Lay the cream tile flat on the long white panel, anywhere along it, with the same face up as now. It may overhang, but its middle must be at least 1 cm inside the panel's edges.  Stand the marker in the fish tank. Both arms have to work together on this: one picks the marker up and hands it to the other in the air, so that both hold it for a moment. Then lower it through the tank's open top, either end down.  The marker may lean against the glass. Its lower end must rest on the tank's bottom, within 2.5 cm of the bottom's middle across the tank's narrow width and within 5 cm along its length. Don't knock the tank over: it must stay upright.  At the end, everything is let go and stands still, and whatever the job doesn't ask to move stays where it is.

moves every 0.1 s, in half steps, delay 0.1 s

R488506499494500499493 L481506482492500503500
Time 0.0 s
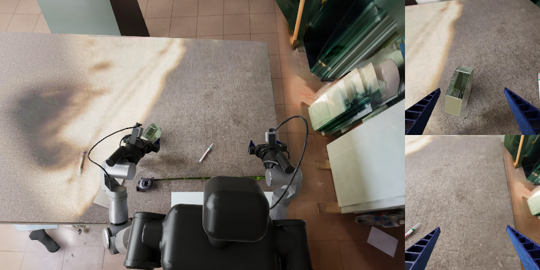C568 R574773356491559580599500511104e579768252 L440775361525558578596498471103e424761250

R478512500486498501494 L463510463484500505500
R458518502478496500484e527486555 L439516440475500510500
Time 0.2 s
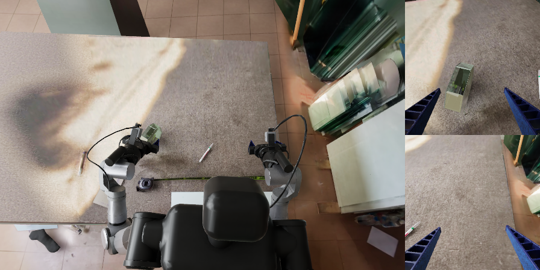C568 R572774356491562578599501511100e580768254 L437776359525561575596498470103e422759249

R450522502474498500487e532480567 L424520425469502511500
R440528501468494497477 L415522418467502513500
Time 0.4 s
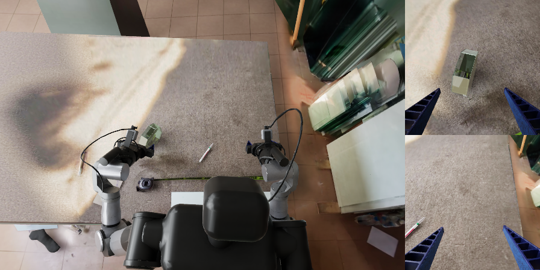C568 R568777356490568572599502511090e581767260 L431778352523569568595498470103e418756248

R438530501466494499484 L413524416467500513500
R434528502466496501476e491466583 L415526414465500513500
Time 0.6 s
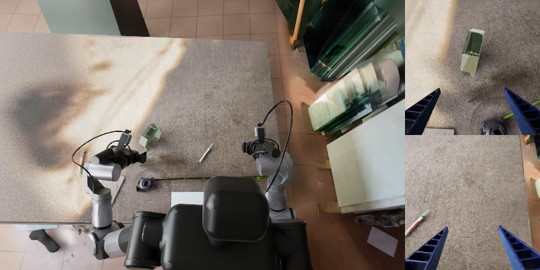C568 R562780356490577563599503512076e582764268 L422780343520578559595499469103e412751246

R436530502464496499484e548442593 L415526414465502513500
R440530501464498499476 L417534418465502513500e452436476
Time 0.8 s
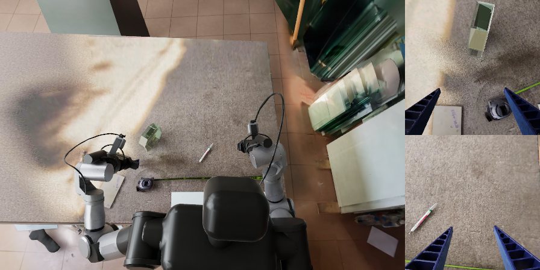C568 R554783356488584553599507513061e582760276 L414783334516586548595500469103e408747244

R446532501466502499483 L419542419465500513500e454434476
R440530501467504505478 L423560419463500513500
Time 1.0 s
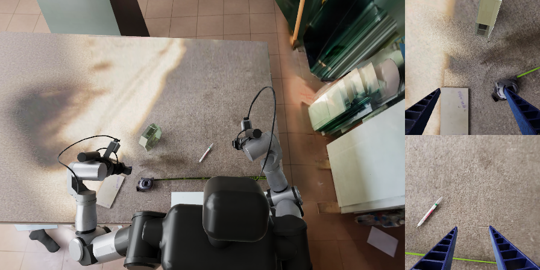C568 R547787356487591539599509511042e585753287 L403788324511593534595501468103e403739241

R444528499469508507486e474462550 L428570423463500513500
R452526498473510506492e476466542 L438576434465500511500
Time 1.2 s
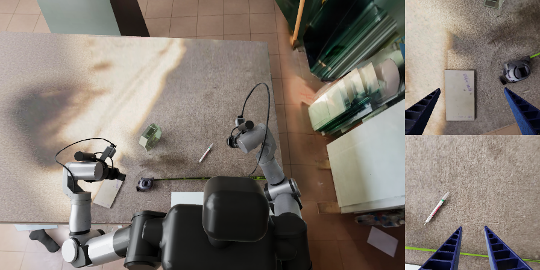C568 R542789356486594531599512508033e583750291 L398793318508597525595501468103e401736241

R460522500478508504500 L447580441465502511500e482470521
R466518501482506504500 L462574456473502510500e484476523
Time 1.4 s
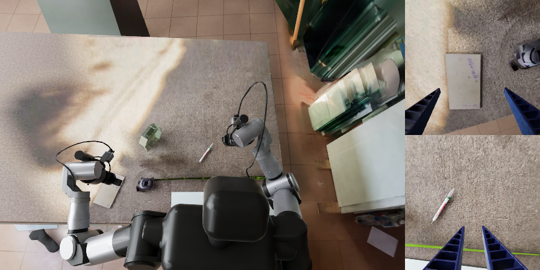C568 R536792356484596521599515503028e579746296 L390803310503600509594500467103e399734242

R470516499484506505500 L471564465479500506500
R478512500490504503500e504476520 L482548478488500503500
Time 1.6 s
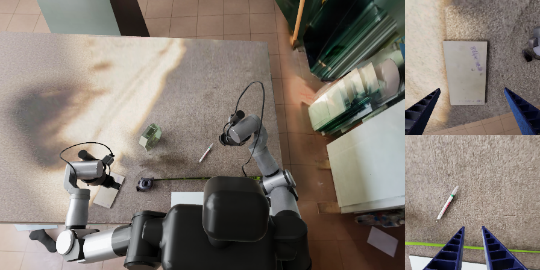C568 R534793356484597517599516501028e577745297 L388808307501600503594500467103e398732244

R482508500e517476516 L487534489
R500506502 L496518496
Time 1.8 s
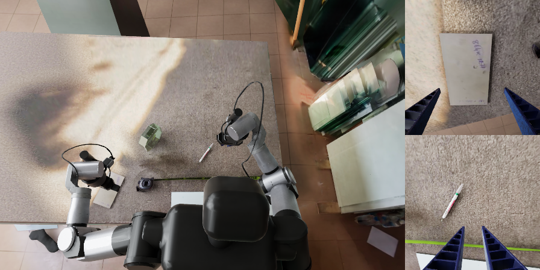C568 R531794356482597514598518499028e577742299 L385814305500600500594500466103e399733245

L500504498
hold
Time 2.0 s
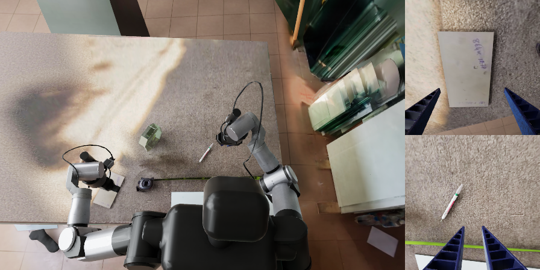C568 R531794356483597514598518499028e578742300 L385814305500600500594500467103e399734245

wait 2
R492502499e498498502
R470508495498502502500e493492507
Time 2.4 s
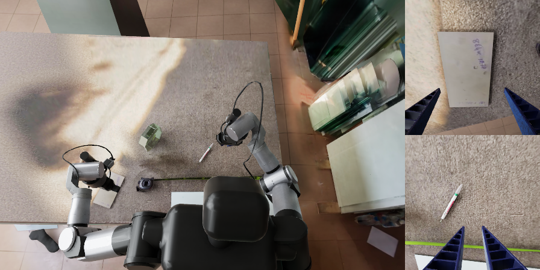C568 R530795356483597514598518499028e578741300 L386814305500600500594500467103e399734245

R443518489494506503500e487484513
R427528482492510505500e480476518
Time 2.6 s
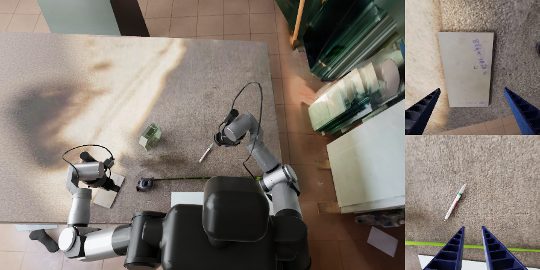C568 R526796355482597513598519497028e577740301 L386814305500600500594500467103e399734245

R424538477488514503500e476470522
R434546478486522501500e474464524
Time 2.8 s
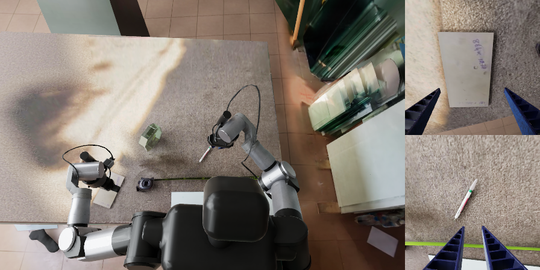C568 R518799353480597510597521491028e575737303 L386814305500600500594500466103e399734245

R449548483488530499500e474462522
R468548495490536495500e474464520
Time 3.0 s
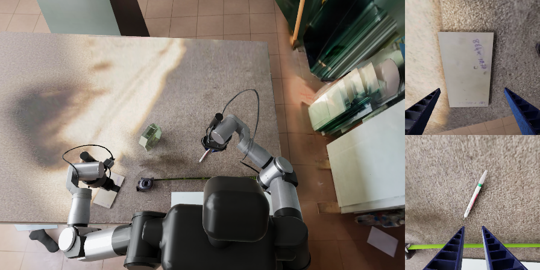C568 R509805350479598506595522477028e571733306 L386814305500600500594500467103e399734245

R489546511493538493500e474462518
R500538524496540496500e476466516
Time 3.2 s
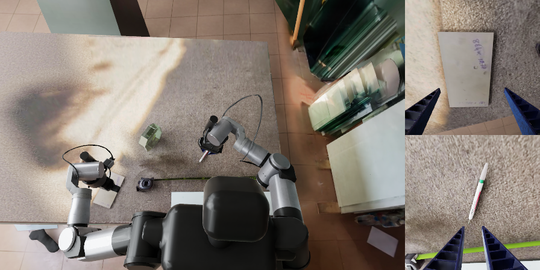C568 R507808350481598506592520466028e569730307 L386814305500600500594500467103e399734245

R513528533501538494500e485470513
R515518531502528496500e487478509
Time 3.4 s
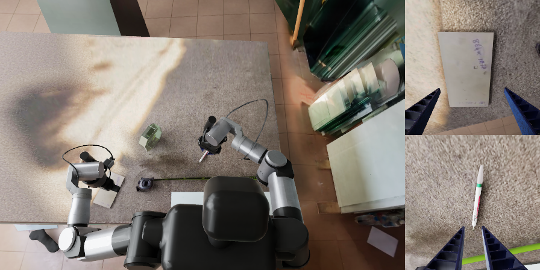C568 R508812354484598508584518449028e567726309 L386814305500600500594500467103e399734245

R510508523502518498500e493486505
R507504509502506498500e498494502
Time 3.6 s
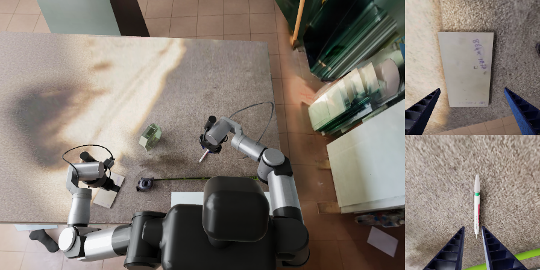C568 R508813356485598509581518445028e566725310 L386814305500600500594500467103e399734245

hold
hold
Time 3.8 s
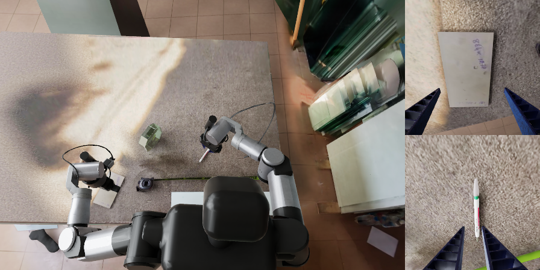C568 R509814356485598510581518444028e566724310 L386814305500600500594500467103e399734245

hold
hold
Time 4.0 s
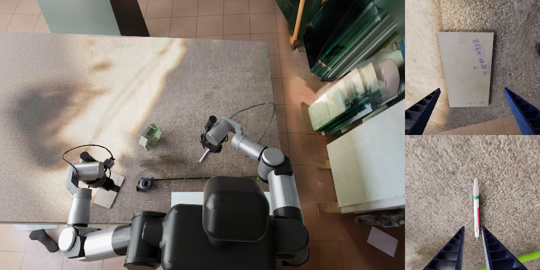C568 R509814356485598510581518444028e566724310 L386814305500600500594500467103e399734245

R498520500498500498495 L490518497
R498534500496500496495 L484534497
R498532498 L488532495
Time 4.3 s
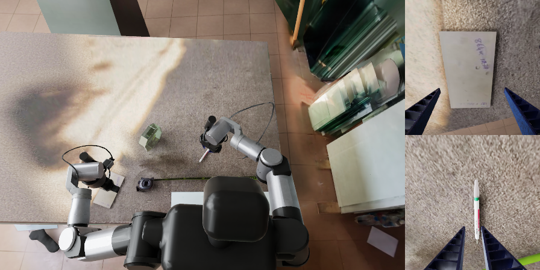C568 R509816356486599510581517444025e564725309 L384816304500600500594500466103e399734245

R502526500 L494524497
R502524498 L496524500
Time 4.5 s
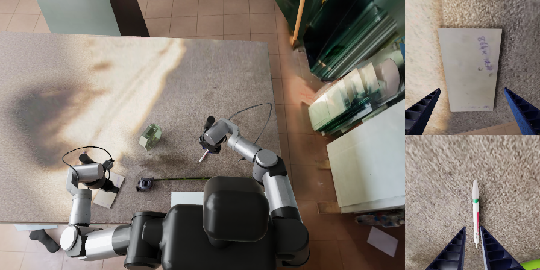C568 R509819357487599509581516444024e560726308 L383819304500600500594500467103e400736246

R500522498 L500524500
R500518498 L500518500
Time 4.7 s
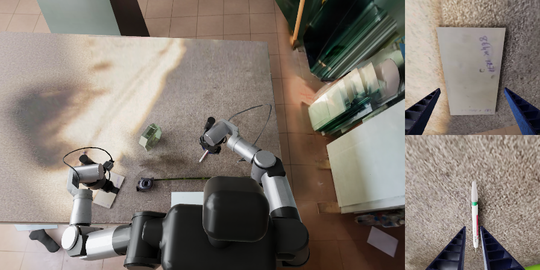C568 R509821357487599509581516444024e559727308 L383821304500600500594500467103e400736246

R500514498 L500514500
R500512498498500500495 L500512502
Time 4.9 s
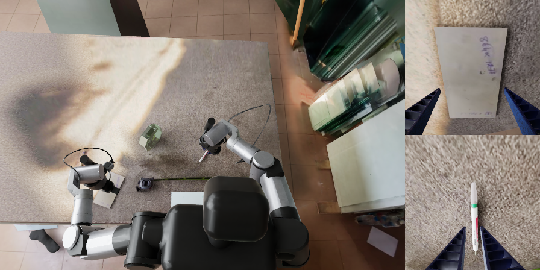C568 R509823357487599509581516444024e558728307 L383823304500600500594500467103e401737246

R498512498498500500495 L500512502
R498512498 L500512502
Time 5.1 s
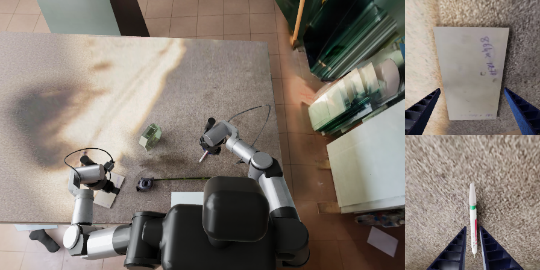C568 R509824356488599509581515444021e557728307 L382824304500600500594500467103e401737246

R498510500 L502514500
R498508498 L502510500
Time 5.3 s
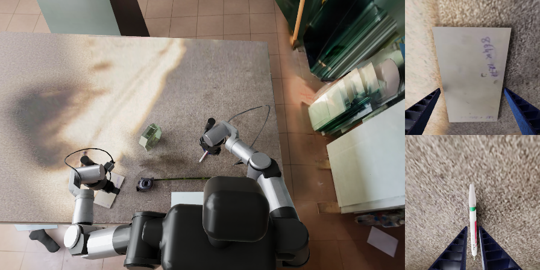C568 R509825357488599509581515444020e555729306 L382825304500600500594500467103e401738247

R498502498500500500480 L502504500502500500460
R498500498500500500480 L500502502502500500460
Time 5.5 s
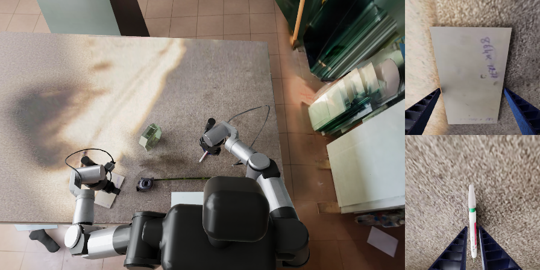C568 R509826356488599509581515444014e555729306 L383826304500600500594500467099e401738247

R498500500500500500492 L500502500500500498460
R500500500500500500492 L500502500500500498460
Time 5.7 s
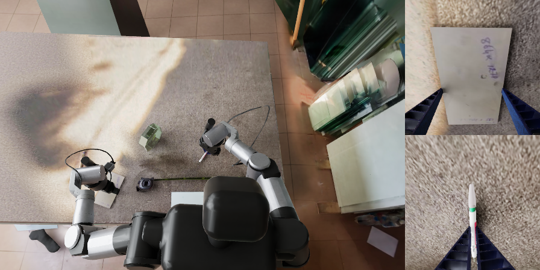C568 R509826356488599509581515444009e555729306 L383826304500600500594500467095e401738246

R500500500500500500492 L500502500500500500460
hold
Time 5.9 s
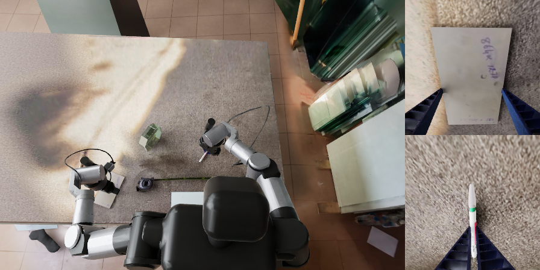C568 R509826356488599509581515444009e555729306 L382826304500600500594500467095e401738247

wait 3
R500490500 L502476500
R498480500 L502450500
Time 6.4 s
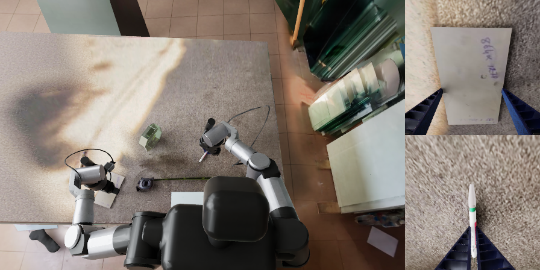C568 R509825356488599509581515443009e555729306 L383825303500600500594500467095e401738246

R500470500 L500412504
R498464498 L504392502
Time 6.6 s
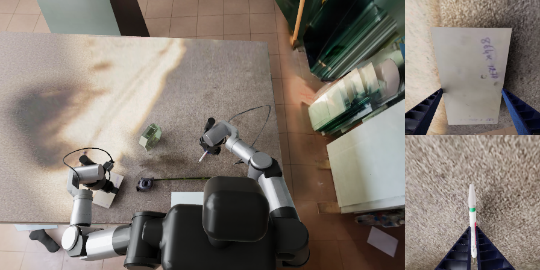C568 R509823356488599509581515443009e557728307 L383819303500600500594500467095e400735245

R498462498495506506492 L532410501502484502490
R496460496491514513492 L562438497502466500490
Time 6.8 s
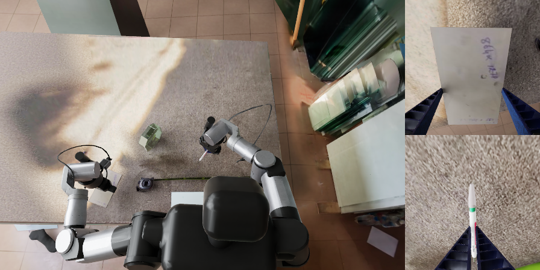C568 R509819356488599508580515442009e560726308 L384809303500600500595500470095e398731243

R499458494489518515492 L585472493500458498490
R497460488489520515492 L589492494502452500490e499494490
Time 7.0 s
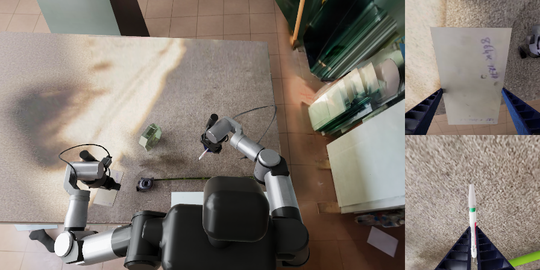C568 R509814356482598505574517435009e565725309 L394803302500600500600500490095e398731241

R493462483488520517492 L593500494502452500490e497490494
R496462482488518517492 L591502488498452500490
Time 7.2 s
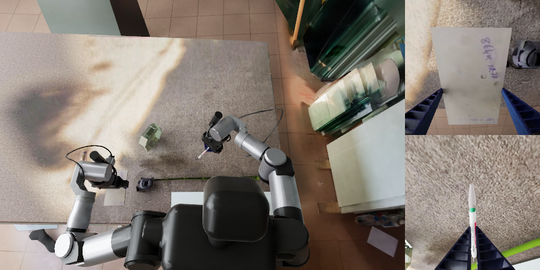C568 R509810355477597503568518429009e570724310 L403803302500600501599500510095e398732241

R496462478488518517492 L593502490498450500490
R496464476488520517492 L595500494502450498490e505512508
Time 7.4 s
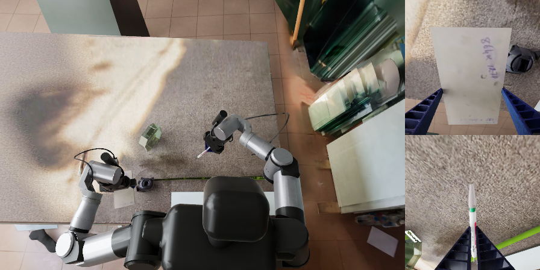C568 R509806353471596501561519423009e576724309 L413804300499600499595501530095e399733241

R496468472488520517492 L595500494502452498490e501504512
R497468470488518517492 L591502488500452500490
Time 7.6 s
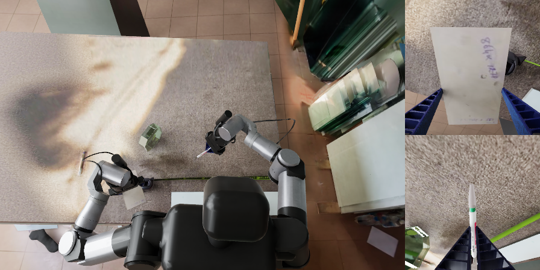C568 R509804351467594499556519419009e580724309 L420804300500600500590500544095e400735242

R497472468488518517492 L593502490500452500490
R497474466488520517492 L595500492500450498490e516526527
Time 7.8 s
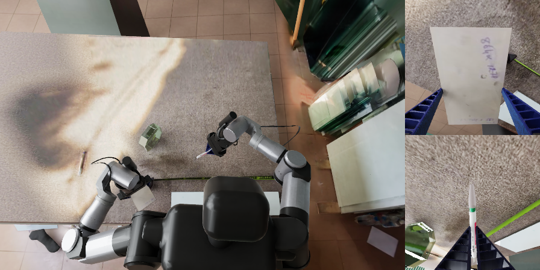C568 R509800347460592498546518413009e587725307 L432805298499600500576501565095e402738244

R497478462488520517492e554500481 L595500492502450498490e513520533
R497478462488518517492e552500479 L591500488502452500490
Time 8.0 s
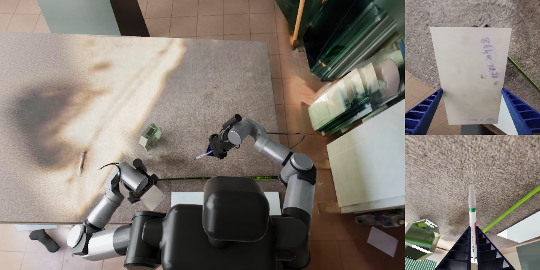C568 R508798344454589498538517409009e592726305 L441805298499600500561500579095e404742246

R500484458489518515492 L596502484500452498490
R498482458489518515492 L596502486500452498490e532534543
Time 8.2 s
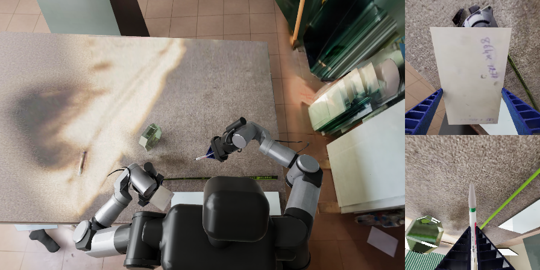C568 R509797341451587497532515407009e596726303 L448805296499600500548500587095e406745249

R498482460489518515492 L596500484500450498490e515512560
R497482462488520517492 L590500484500452500490
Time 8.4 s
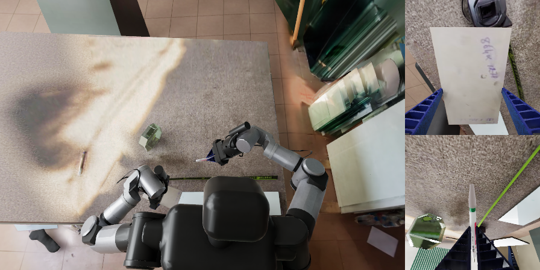C568 R509795337446584497525513404009e601727300 L458805295500600500529500596095e410749253

R499484462488518517492 L592502480500458500490
R499484462491516515492 L594502476500462500490e533504585
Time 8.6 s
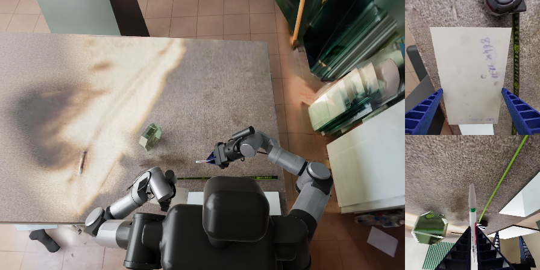C568 R509794333441581498517510402009e606728297 L467806293500600500510500599095e412750260

R499484468491516513492 L595524474500484500490e548518569
R499486470493514511492 L596544476
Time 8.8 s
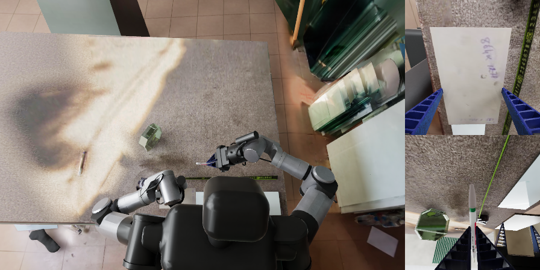C568 R509792329437578499510507401009e610729294 L477807290500600500498500600095e417752267

R500488476493512509492 L570560478
R500488476493510509492 L539568487
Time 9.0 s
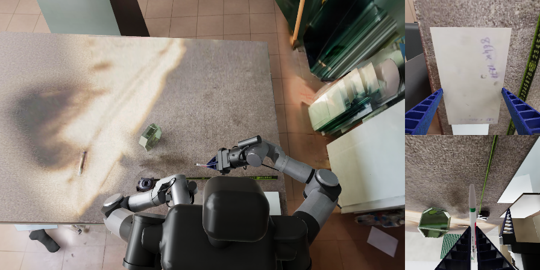C568 R509791327434575500505505400009e613729291 L487812288500600500498500600095e423756270

R500490482495510508492 L513558493e499494514
R499492484495508506492 L505542494e490486521
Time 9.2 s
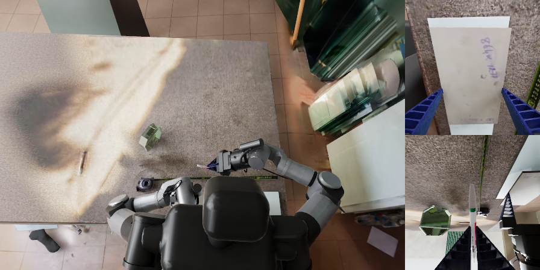C568 R509790325432573501501502400009e615730289 L490819287501600500498500600095e425757270

R499492488497504506492 L496526504
R499494492498504504492 L498520500
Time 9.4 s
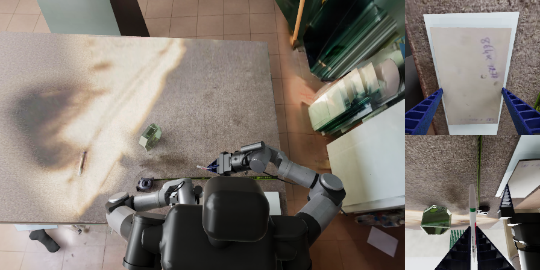C568 R509789323430572502498501400009e616730287 L490823287500600500499500600095e424756272

R498496496 L498510500
L498504500e495494510
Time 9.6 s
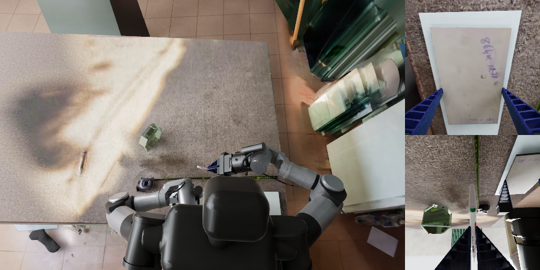C568 R509789322430571502497500400009e617730286 L490824287500600500499500600095e424756272

Le497492512
hold
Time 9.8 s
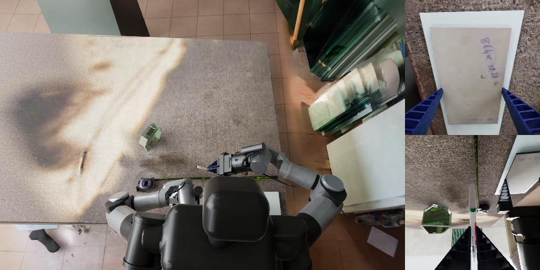C568 R509789322430571502497500400009e617730286 L490824287500600500499500600095e424755272

hold
hold
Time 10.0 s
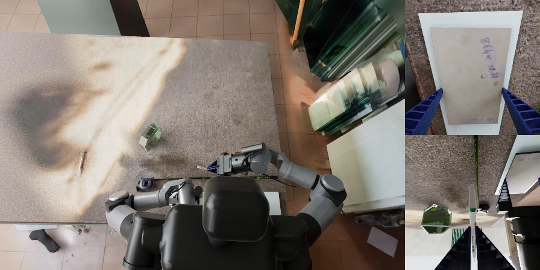C568 R509789322430571502497500400009e617730286 L490824287500600500499500600095e424755273

L500500500500500500514
L500500500500500500508
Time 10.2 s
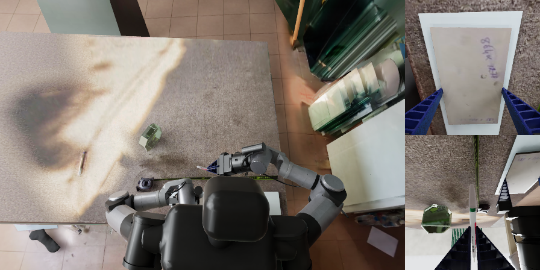C568 R509789322430571502497500400009e617730286 L490824287500600500499500600095e424755273

L500500500500500500507
hold
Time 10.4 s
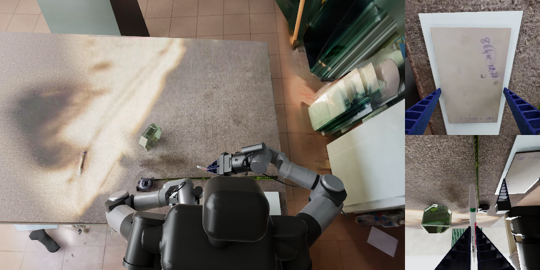C568 R509789322430571502497500400009e617730286 L490824287500600500499500600102e424755273

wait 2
L500472500
L500446500
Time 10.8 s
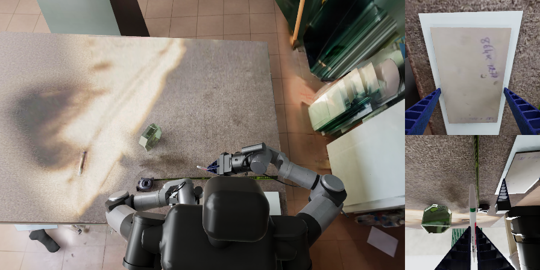C568 R509789322430571502497500400009e617730286 L490823287500600499499501600102e424755273

L501410514503500494493
L498386522503502490493e481456555
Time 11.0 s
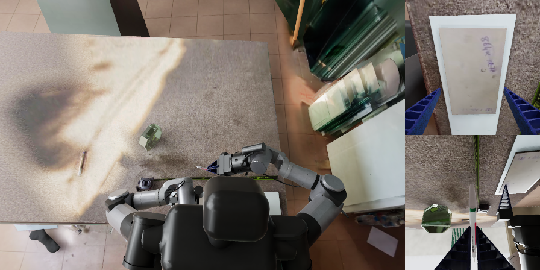C568 R509789322430571502497500400009e617730286 L490817287500600499499501600101e424754276

L496380546503502486475e470436564
L492384566503504484479
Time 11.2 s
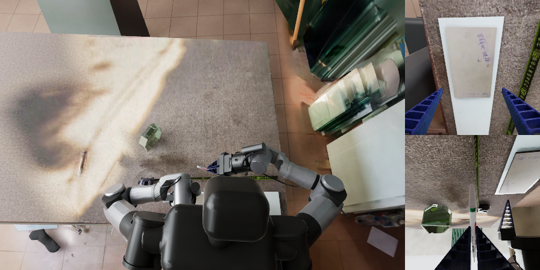C568 R509789322430571502497500400009e617730286 L489802290505600498500502600086e421747282

L491388582505502484469
L490392585505502484479
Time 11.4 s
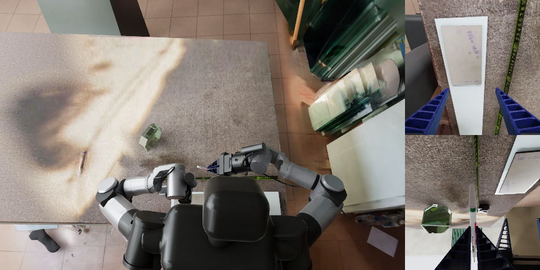C568 R509789322430571502497500400009e617730286 L489793295510600498501502600071e418742286

L492400588503500484473e465410535
L494406590503500484482e467408531
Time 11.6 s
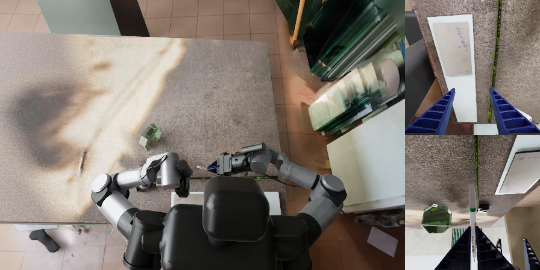C568 R509789322430571502497500400009e617730286 L488782303516599498503501600052e415735289

L506440589503500488491
L521474582501498490500
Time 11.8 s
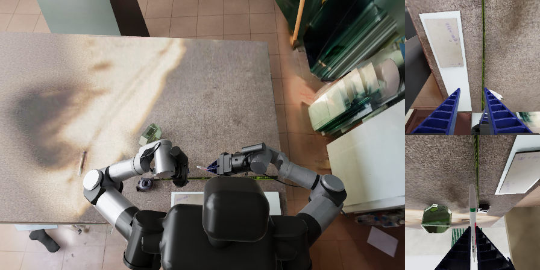C568 R509789322430571502497500400009e617730286 L488772314522598500503499600039e414727293

L523500556499500492500e508480519
L519510538e501476512
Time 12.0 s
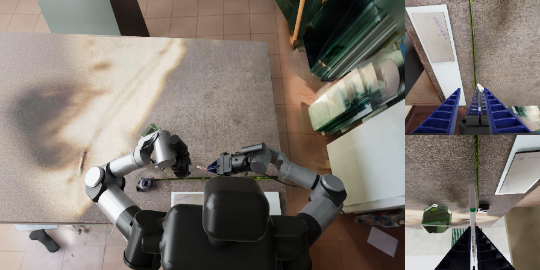C568 R509789322430571502497500400009e617730286 L490772320524597500503500600039e415725295

L505508516
L502502504
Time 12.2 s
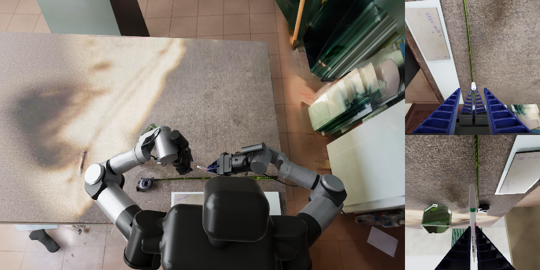C568 R509789322430571502497500400009e617730286 L492773323525597499503500600039e415723296

hold
hold
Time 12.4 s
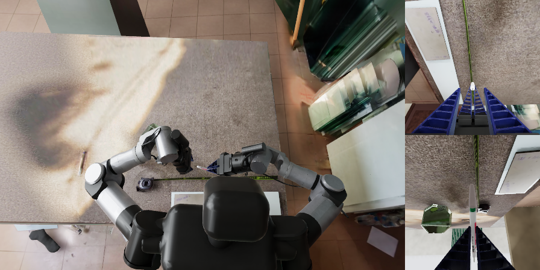C568 R509789322430571502497500400009e617730286 L492773323525597499503500600039e415723297

L520522500500500498489
L542542500500500498489
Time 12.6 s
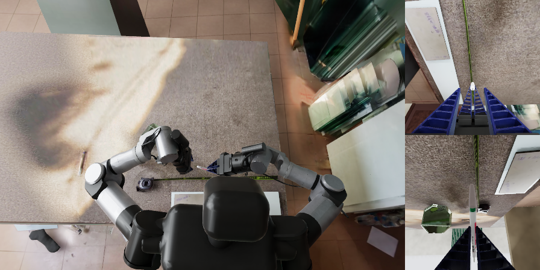C568 R509789322430571502497500400009e617730286 L493774324526597500503499600034e416724297

L543544494498500500488
L532534497498500500493
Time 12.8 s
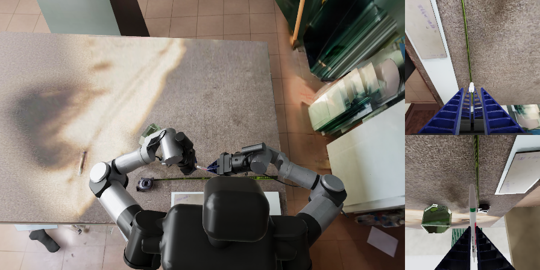C568 R509789322430571502497500400009e617730286 L498779323526597499503500600026e419727298

L516516499500500500474e507498507
L504504500500500500477e498490504
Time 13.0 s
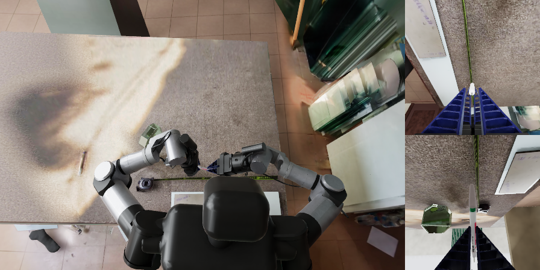C568 R509789322430571502497500400009e617730286 L500781323526597499503500600010e420728299

L498500500500500500490
L498500500500500500491
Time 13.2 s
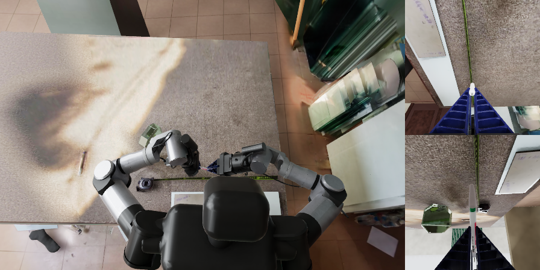C568 R508789323430571502497500400009e617730286 L500781323526597499503500600009e420727299

L498500500500500500491
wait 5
R502500498500500500523
R502500498500500500523
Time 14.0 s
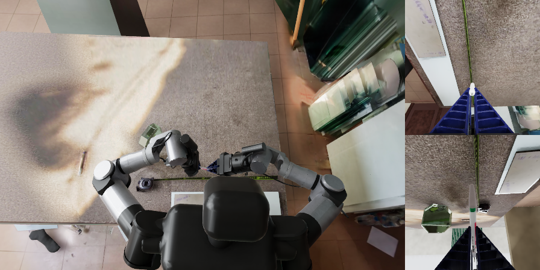C568 R509789322430571502497500400013e617730286 L500781323526597499503500600009e420727299

R500500500500500500518
hold
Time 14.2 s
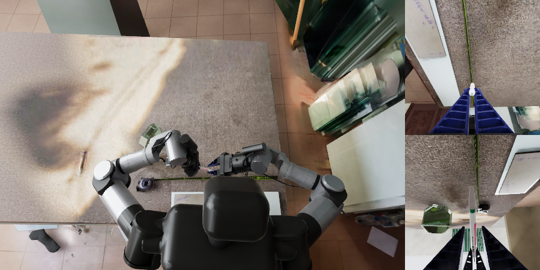C568 R509789322430571502496500400030e617730286 L500781323526597499503500600009e420727299

hold
hold
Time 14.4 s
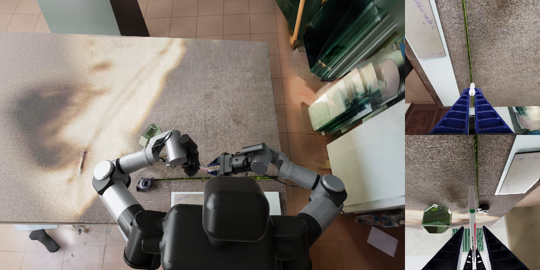C568 R509789322430571502496500400031e617730286 L500781323526597499503500600009e420727299

hold
R508490501500500502511 L479480506500502502491
R518480500500500500511 L457462512502504504491
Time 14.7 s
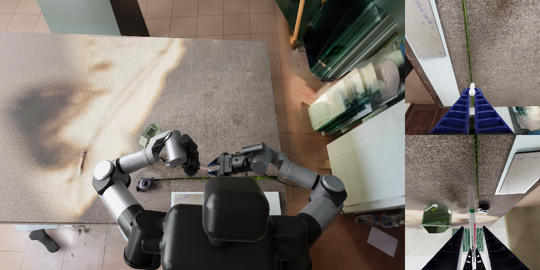C568 R509788322429571502497500400035e618729286 L498780322526597498504501600009e419725299

R534466501502500500525 L430446544506510519491
R540456500502500500520 L414440565509518529491
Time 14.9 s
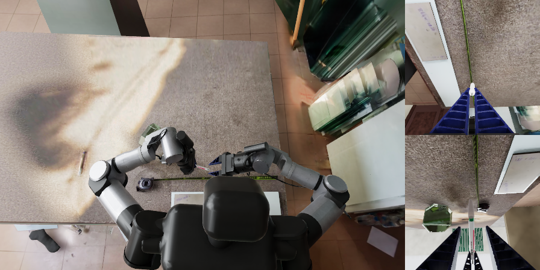C568 R511786322430571502497500400045e619728285 L493776325522598499507500600009e418722299

R546454500500500500532 L411436580513518533491e504412526
R546450498500500500523 L407440578511518533491e506412523
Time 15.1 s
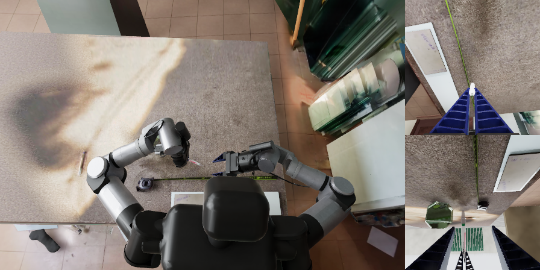C568 R517780322429571502497500400068e623723282 L482769334508600502516496599009e418713302

R544456502502500500528 L403448580511518535491
R536462499502500500517 L401454580511518535491
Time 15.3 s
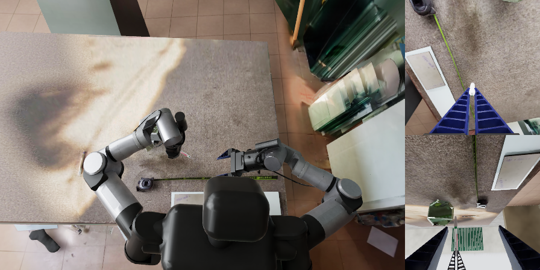C568 R522776322429571502497500400087e626719280 L472763342496600506525495597009e419706304

R530470499500500500516 L401464580509518533491
R526474500500500500508 L397472579509518533491e504450502
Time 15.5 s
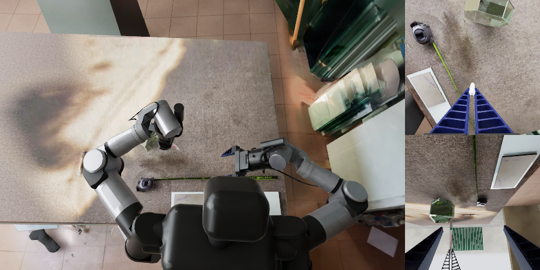C568 R525773322429571502497500400099e628717278 L461759350484598511533495594009e420701305

R520480502500500500505 L395484577509518533491e500454498
R514486499 L393490579511518535491
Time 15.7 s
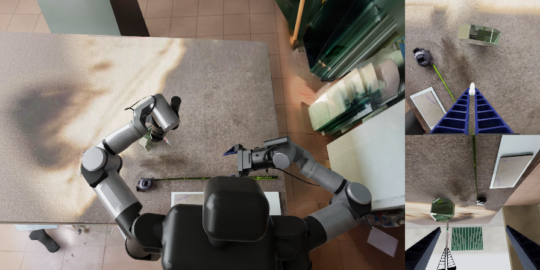C568 R527770322429571502497500400102e629715277 L450757359473595516541496591009e420698305

R506492499 L410498564509514529491
L425500552508512523491
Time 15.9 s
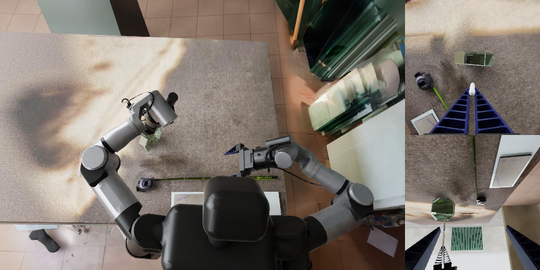C568 R528770322429571502497500400103e630714277 L441757366464591522547498588009e420696305

L446502537505508516491
L462502525503504512491e502478498
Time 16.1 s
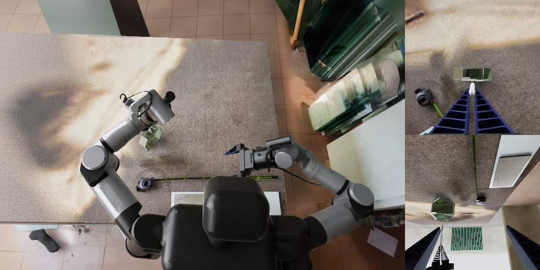C568 R528770322429571502497500400103e630714277 L436757369460588524550499587009e420696305

L483500513501502506491e502478498
L490496503
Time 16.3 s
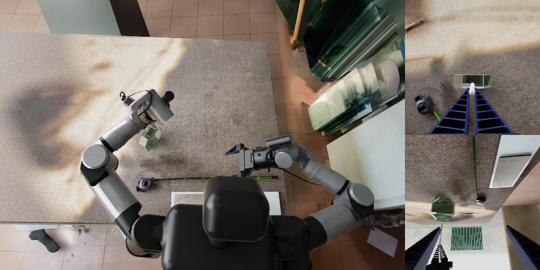C568 R528770322429571502497500400103e630714277 L433758371458587525551500586009e420694305

hold
hold
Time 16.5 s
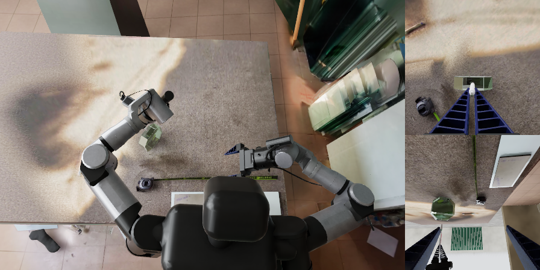C568 R528769322429571502497500400103e630714277 L432757372457587526551500586009e420694305

hold
L502520502500504500491
L502542504
L500570502500506500491
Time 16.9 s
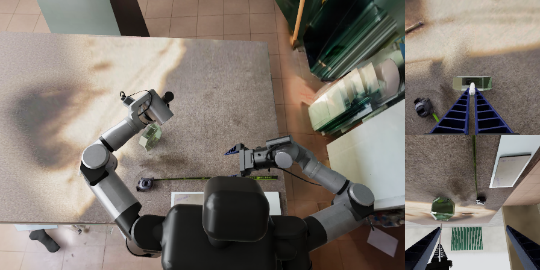C568 R528769322429571502497500400103e630714277 L433760372457587526552500585009e420695305

L502588500
L500596496
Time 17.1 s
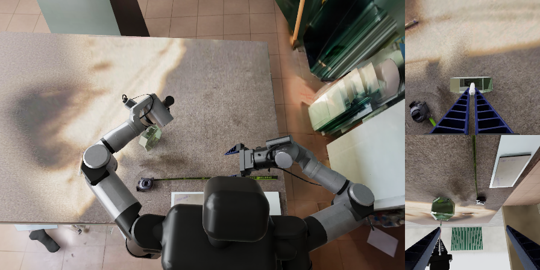C568 R528769322429571502497500400103e630714277 L432767373458586528554499584009e420698305

L502598496
L498592496
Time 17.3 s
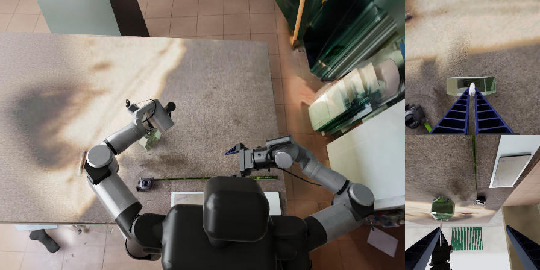C568 R528769322429571502497500400103e630714277 L433777373458586528554499584009e420702305

L498584496
L498566498
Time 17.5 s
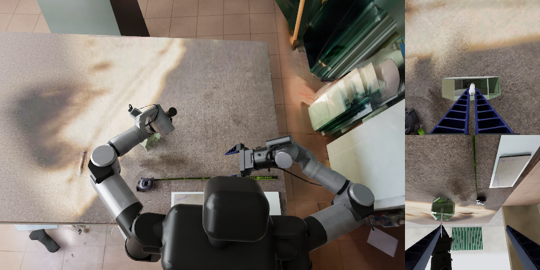C568 R528769322429571502497500400103e630714277 L433786373458586528554499584009e421706306

L500550498
L500534500
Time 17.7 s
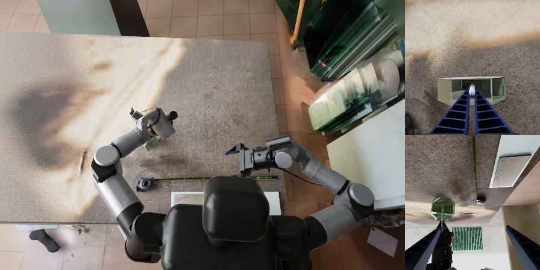C568 R528769322429571502497500400103e630714277 L433793372458587528554499584009e422710306

L500524498
L500514498
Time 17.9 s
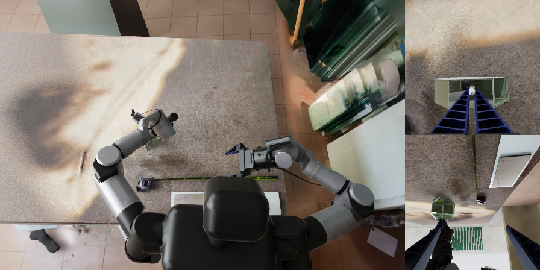C568 R528769322429571502497500400103e630714277 L433795372458587528554499584009e423711306

L500506500
hold
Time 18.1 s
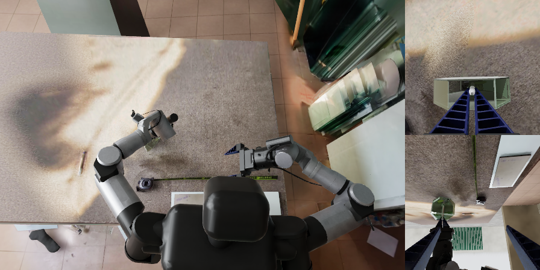C568 R528769322429571502497500400103e630714277 L433796372458587527554500584009e423711306

hold
hold
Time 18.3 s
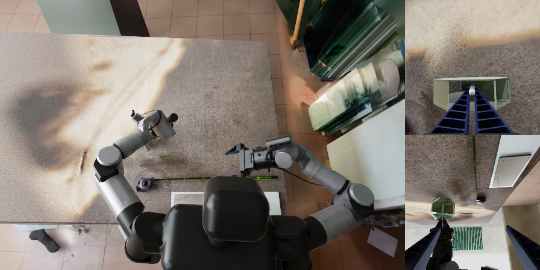C568 R528769322429571502497500400103e630714277 L433796372458587527554499584009e423711306

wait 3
L500500500498502500514
L500500500498502500507
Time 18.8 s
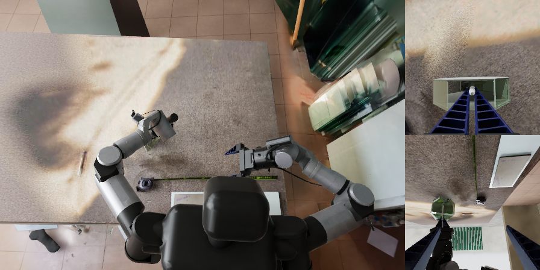C568 R528769322429571502497500400103e630714277 L433796372458587527555500584011e423712306

hold
hold
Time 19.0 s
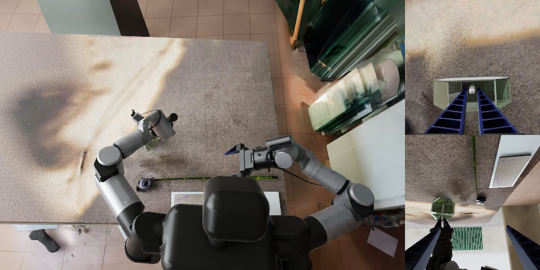C568 R528769322429571502497500400103e630714277 L432796372458587527555500584016e423712306

hold
hold
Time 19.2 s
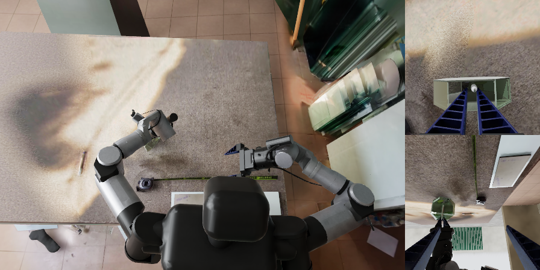C568 R528769322429571502497500400103e630714277 L432796372458587527555500584016e423712306

hold
L500484500
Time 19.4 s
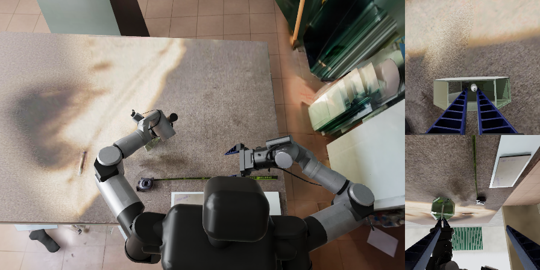C568 R528769322429571502497500400103e630714277 L433796372458587527555500584016e423711306

L500470500
L500448500
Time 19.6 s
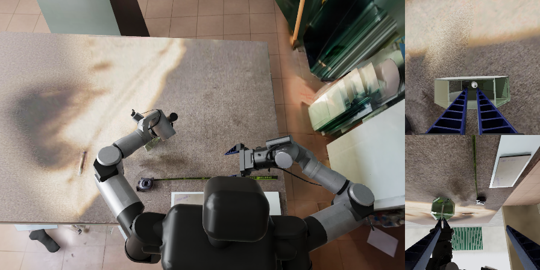C568 R528769322429571502497500400103e630714277 L433793372458587527555500584016e422710306

L502438500
L508428499502500500540
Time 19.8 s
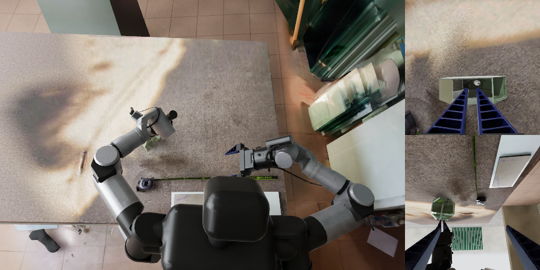C568 R528769322429571502497500400103e630714277 L433789372458587527555501584016e422708306

L513428493502500500540
L517438489502500500540
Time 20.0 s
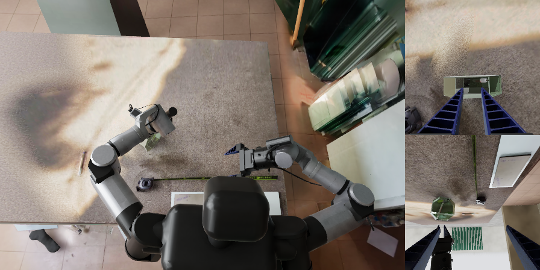C568 R528769322429571502497500400103e630714277 L434780371458587527555500584049e421704305

L519450490500500500539
L515464489500500500540
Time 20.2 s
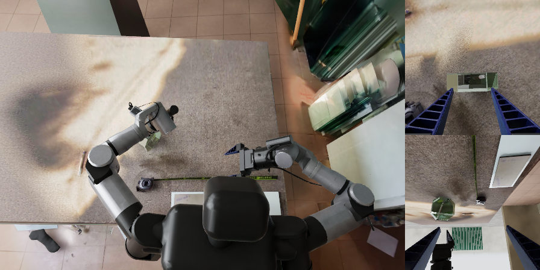C568 R528769322429571502497500400103e630714277 L436776370458587527554500584070e420702305

L511474493502500500525
L504488496500500500509
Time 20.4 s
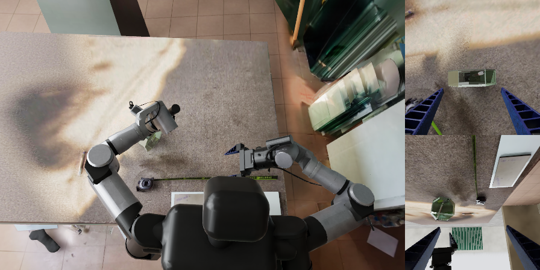C568 R528769322429571502497500400103e630714277 L437773369458587527554500584097e421700305

L502496500
L498498500
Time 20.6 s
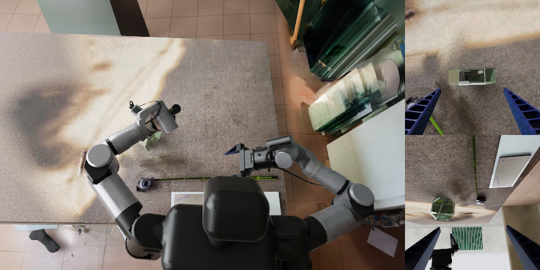C568 R528769322429571502497500400103e630714277 L437772369458587527555500584102e420700305

hold
hold
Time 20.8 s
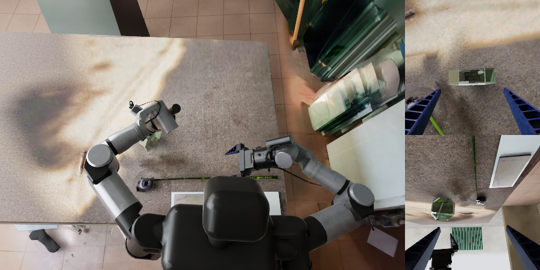C568 R528769322429571502497500400103e630714277 L438772369458587527555500584102e421700305

hold
hold
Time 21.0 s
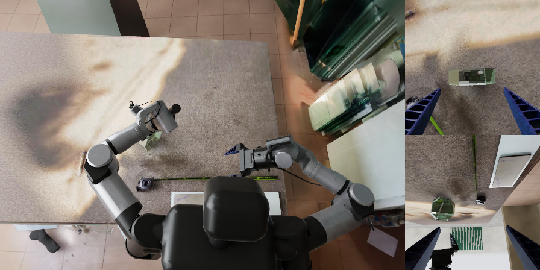C568 R528769322429571502497500400103e630714277 L438772369458587527554500584102e421700305

hold
hold
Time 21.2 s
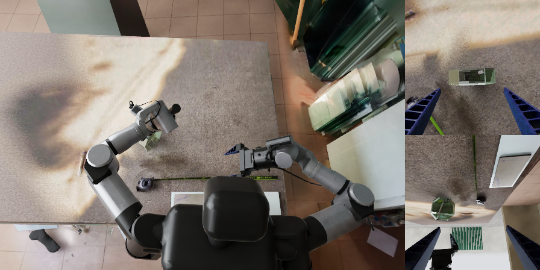C568 R528769322429571502497500400103e630714277 L437772369458587527554500584102e421700305

hold
hold
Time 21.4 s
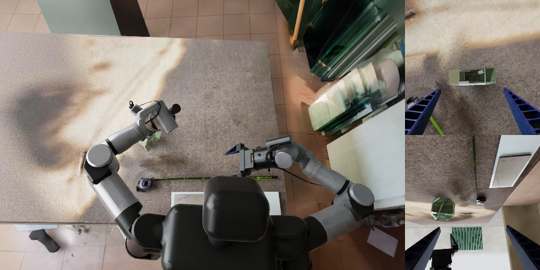C568 R528769322429571502497500400103e630714277 L437772369458587527554500584102e421700305

hold
hold
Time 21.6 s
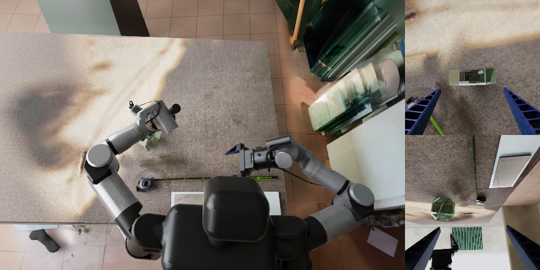C568 R528769322429571502497500400103e630714277 L437772369458587527554500584102e421700305

hold
hold
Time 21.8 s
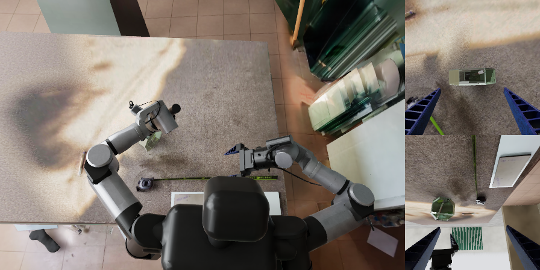C568 R528769322429571502497500400103e630714277 L437771369458587527554500584102e420700305

done
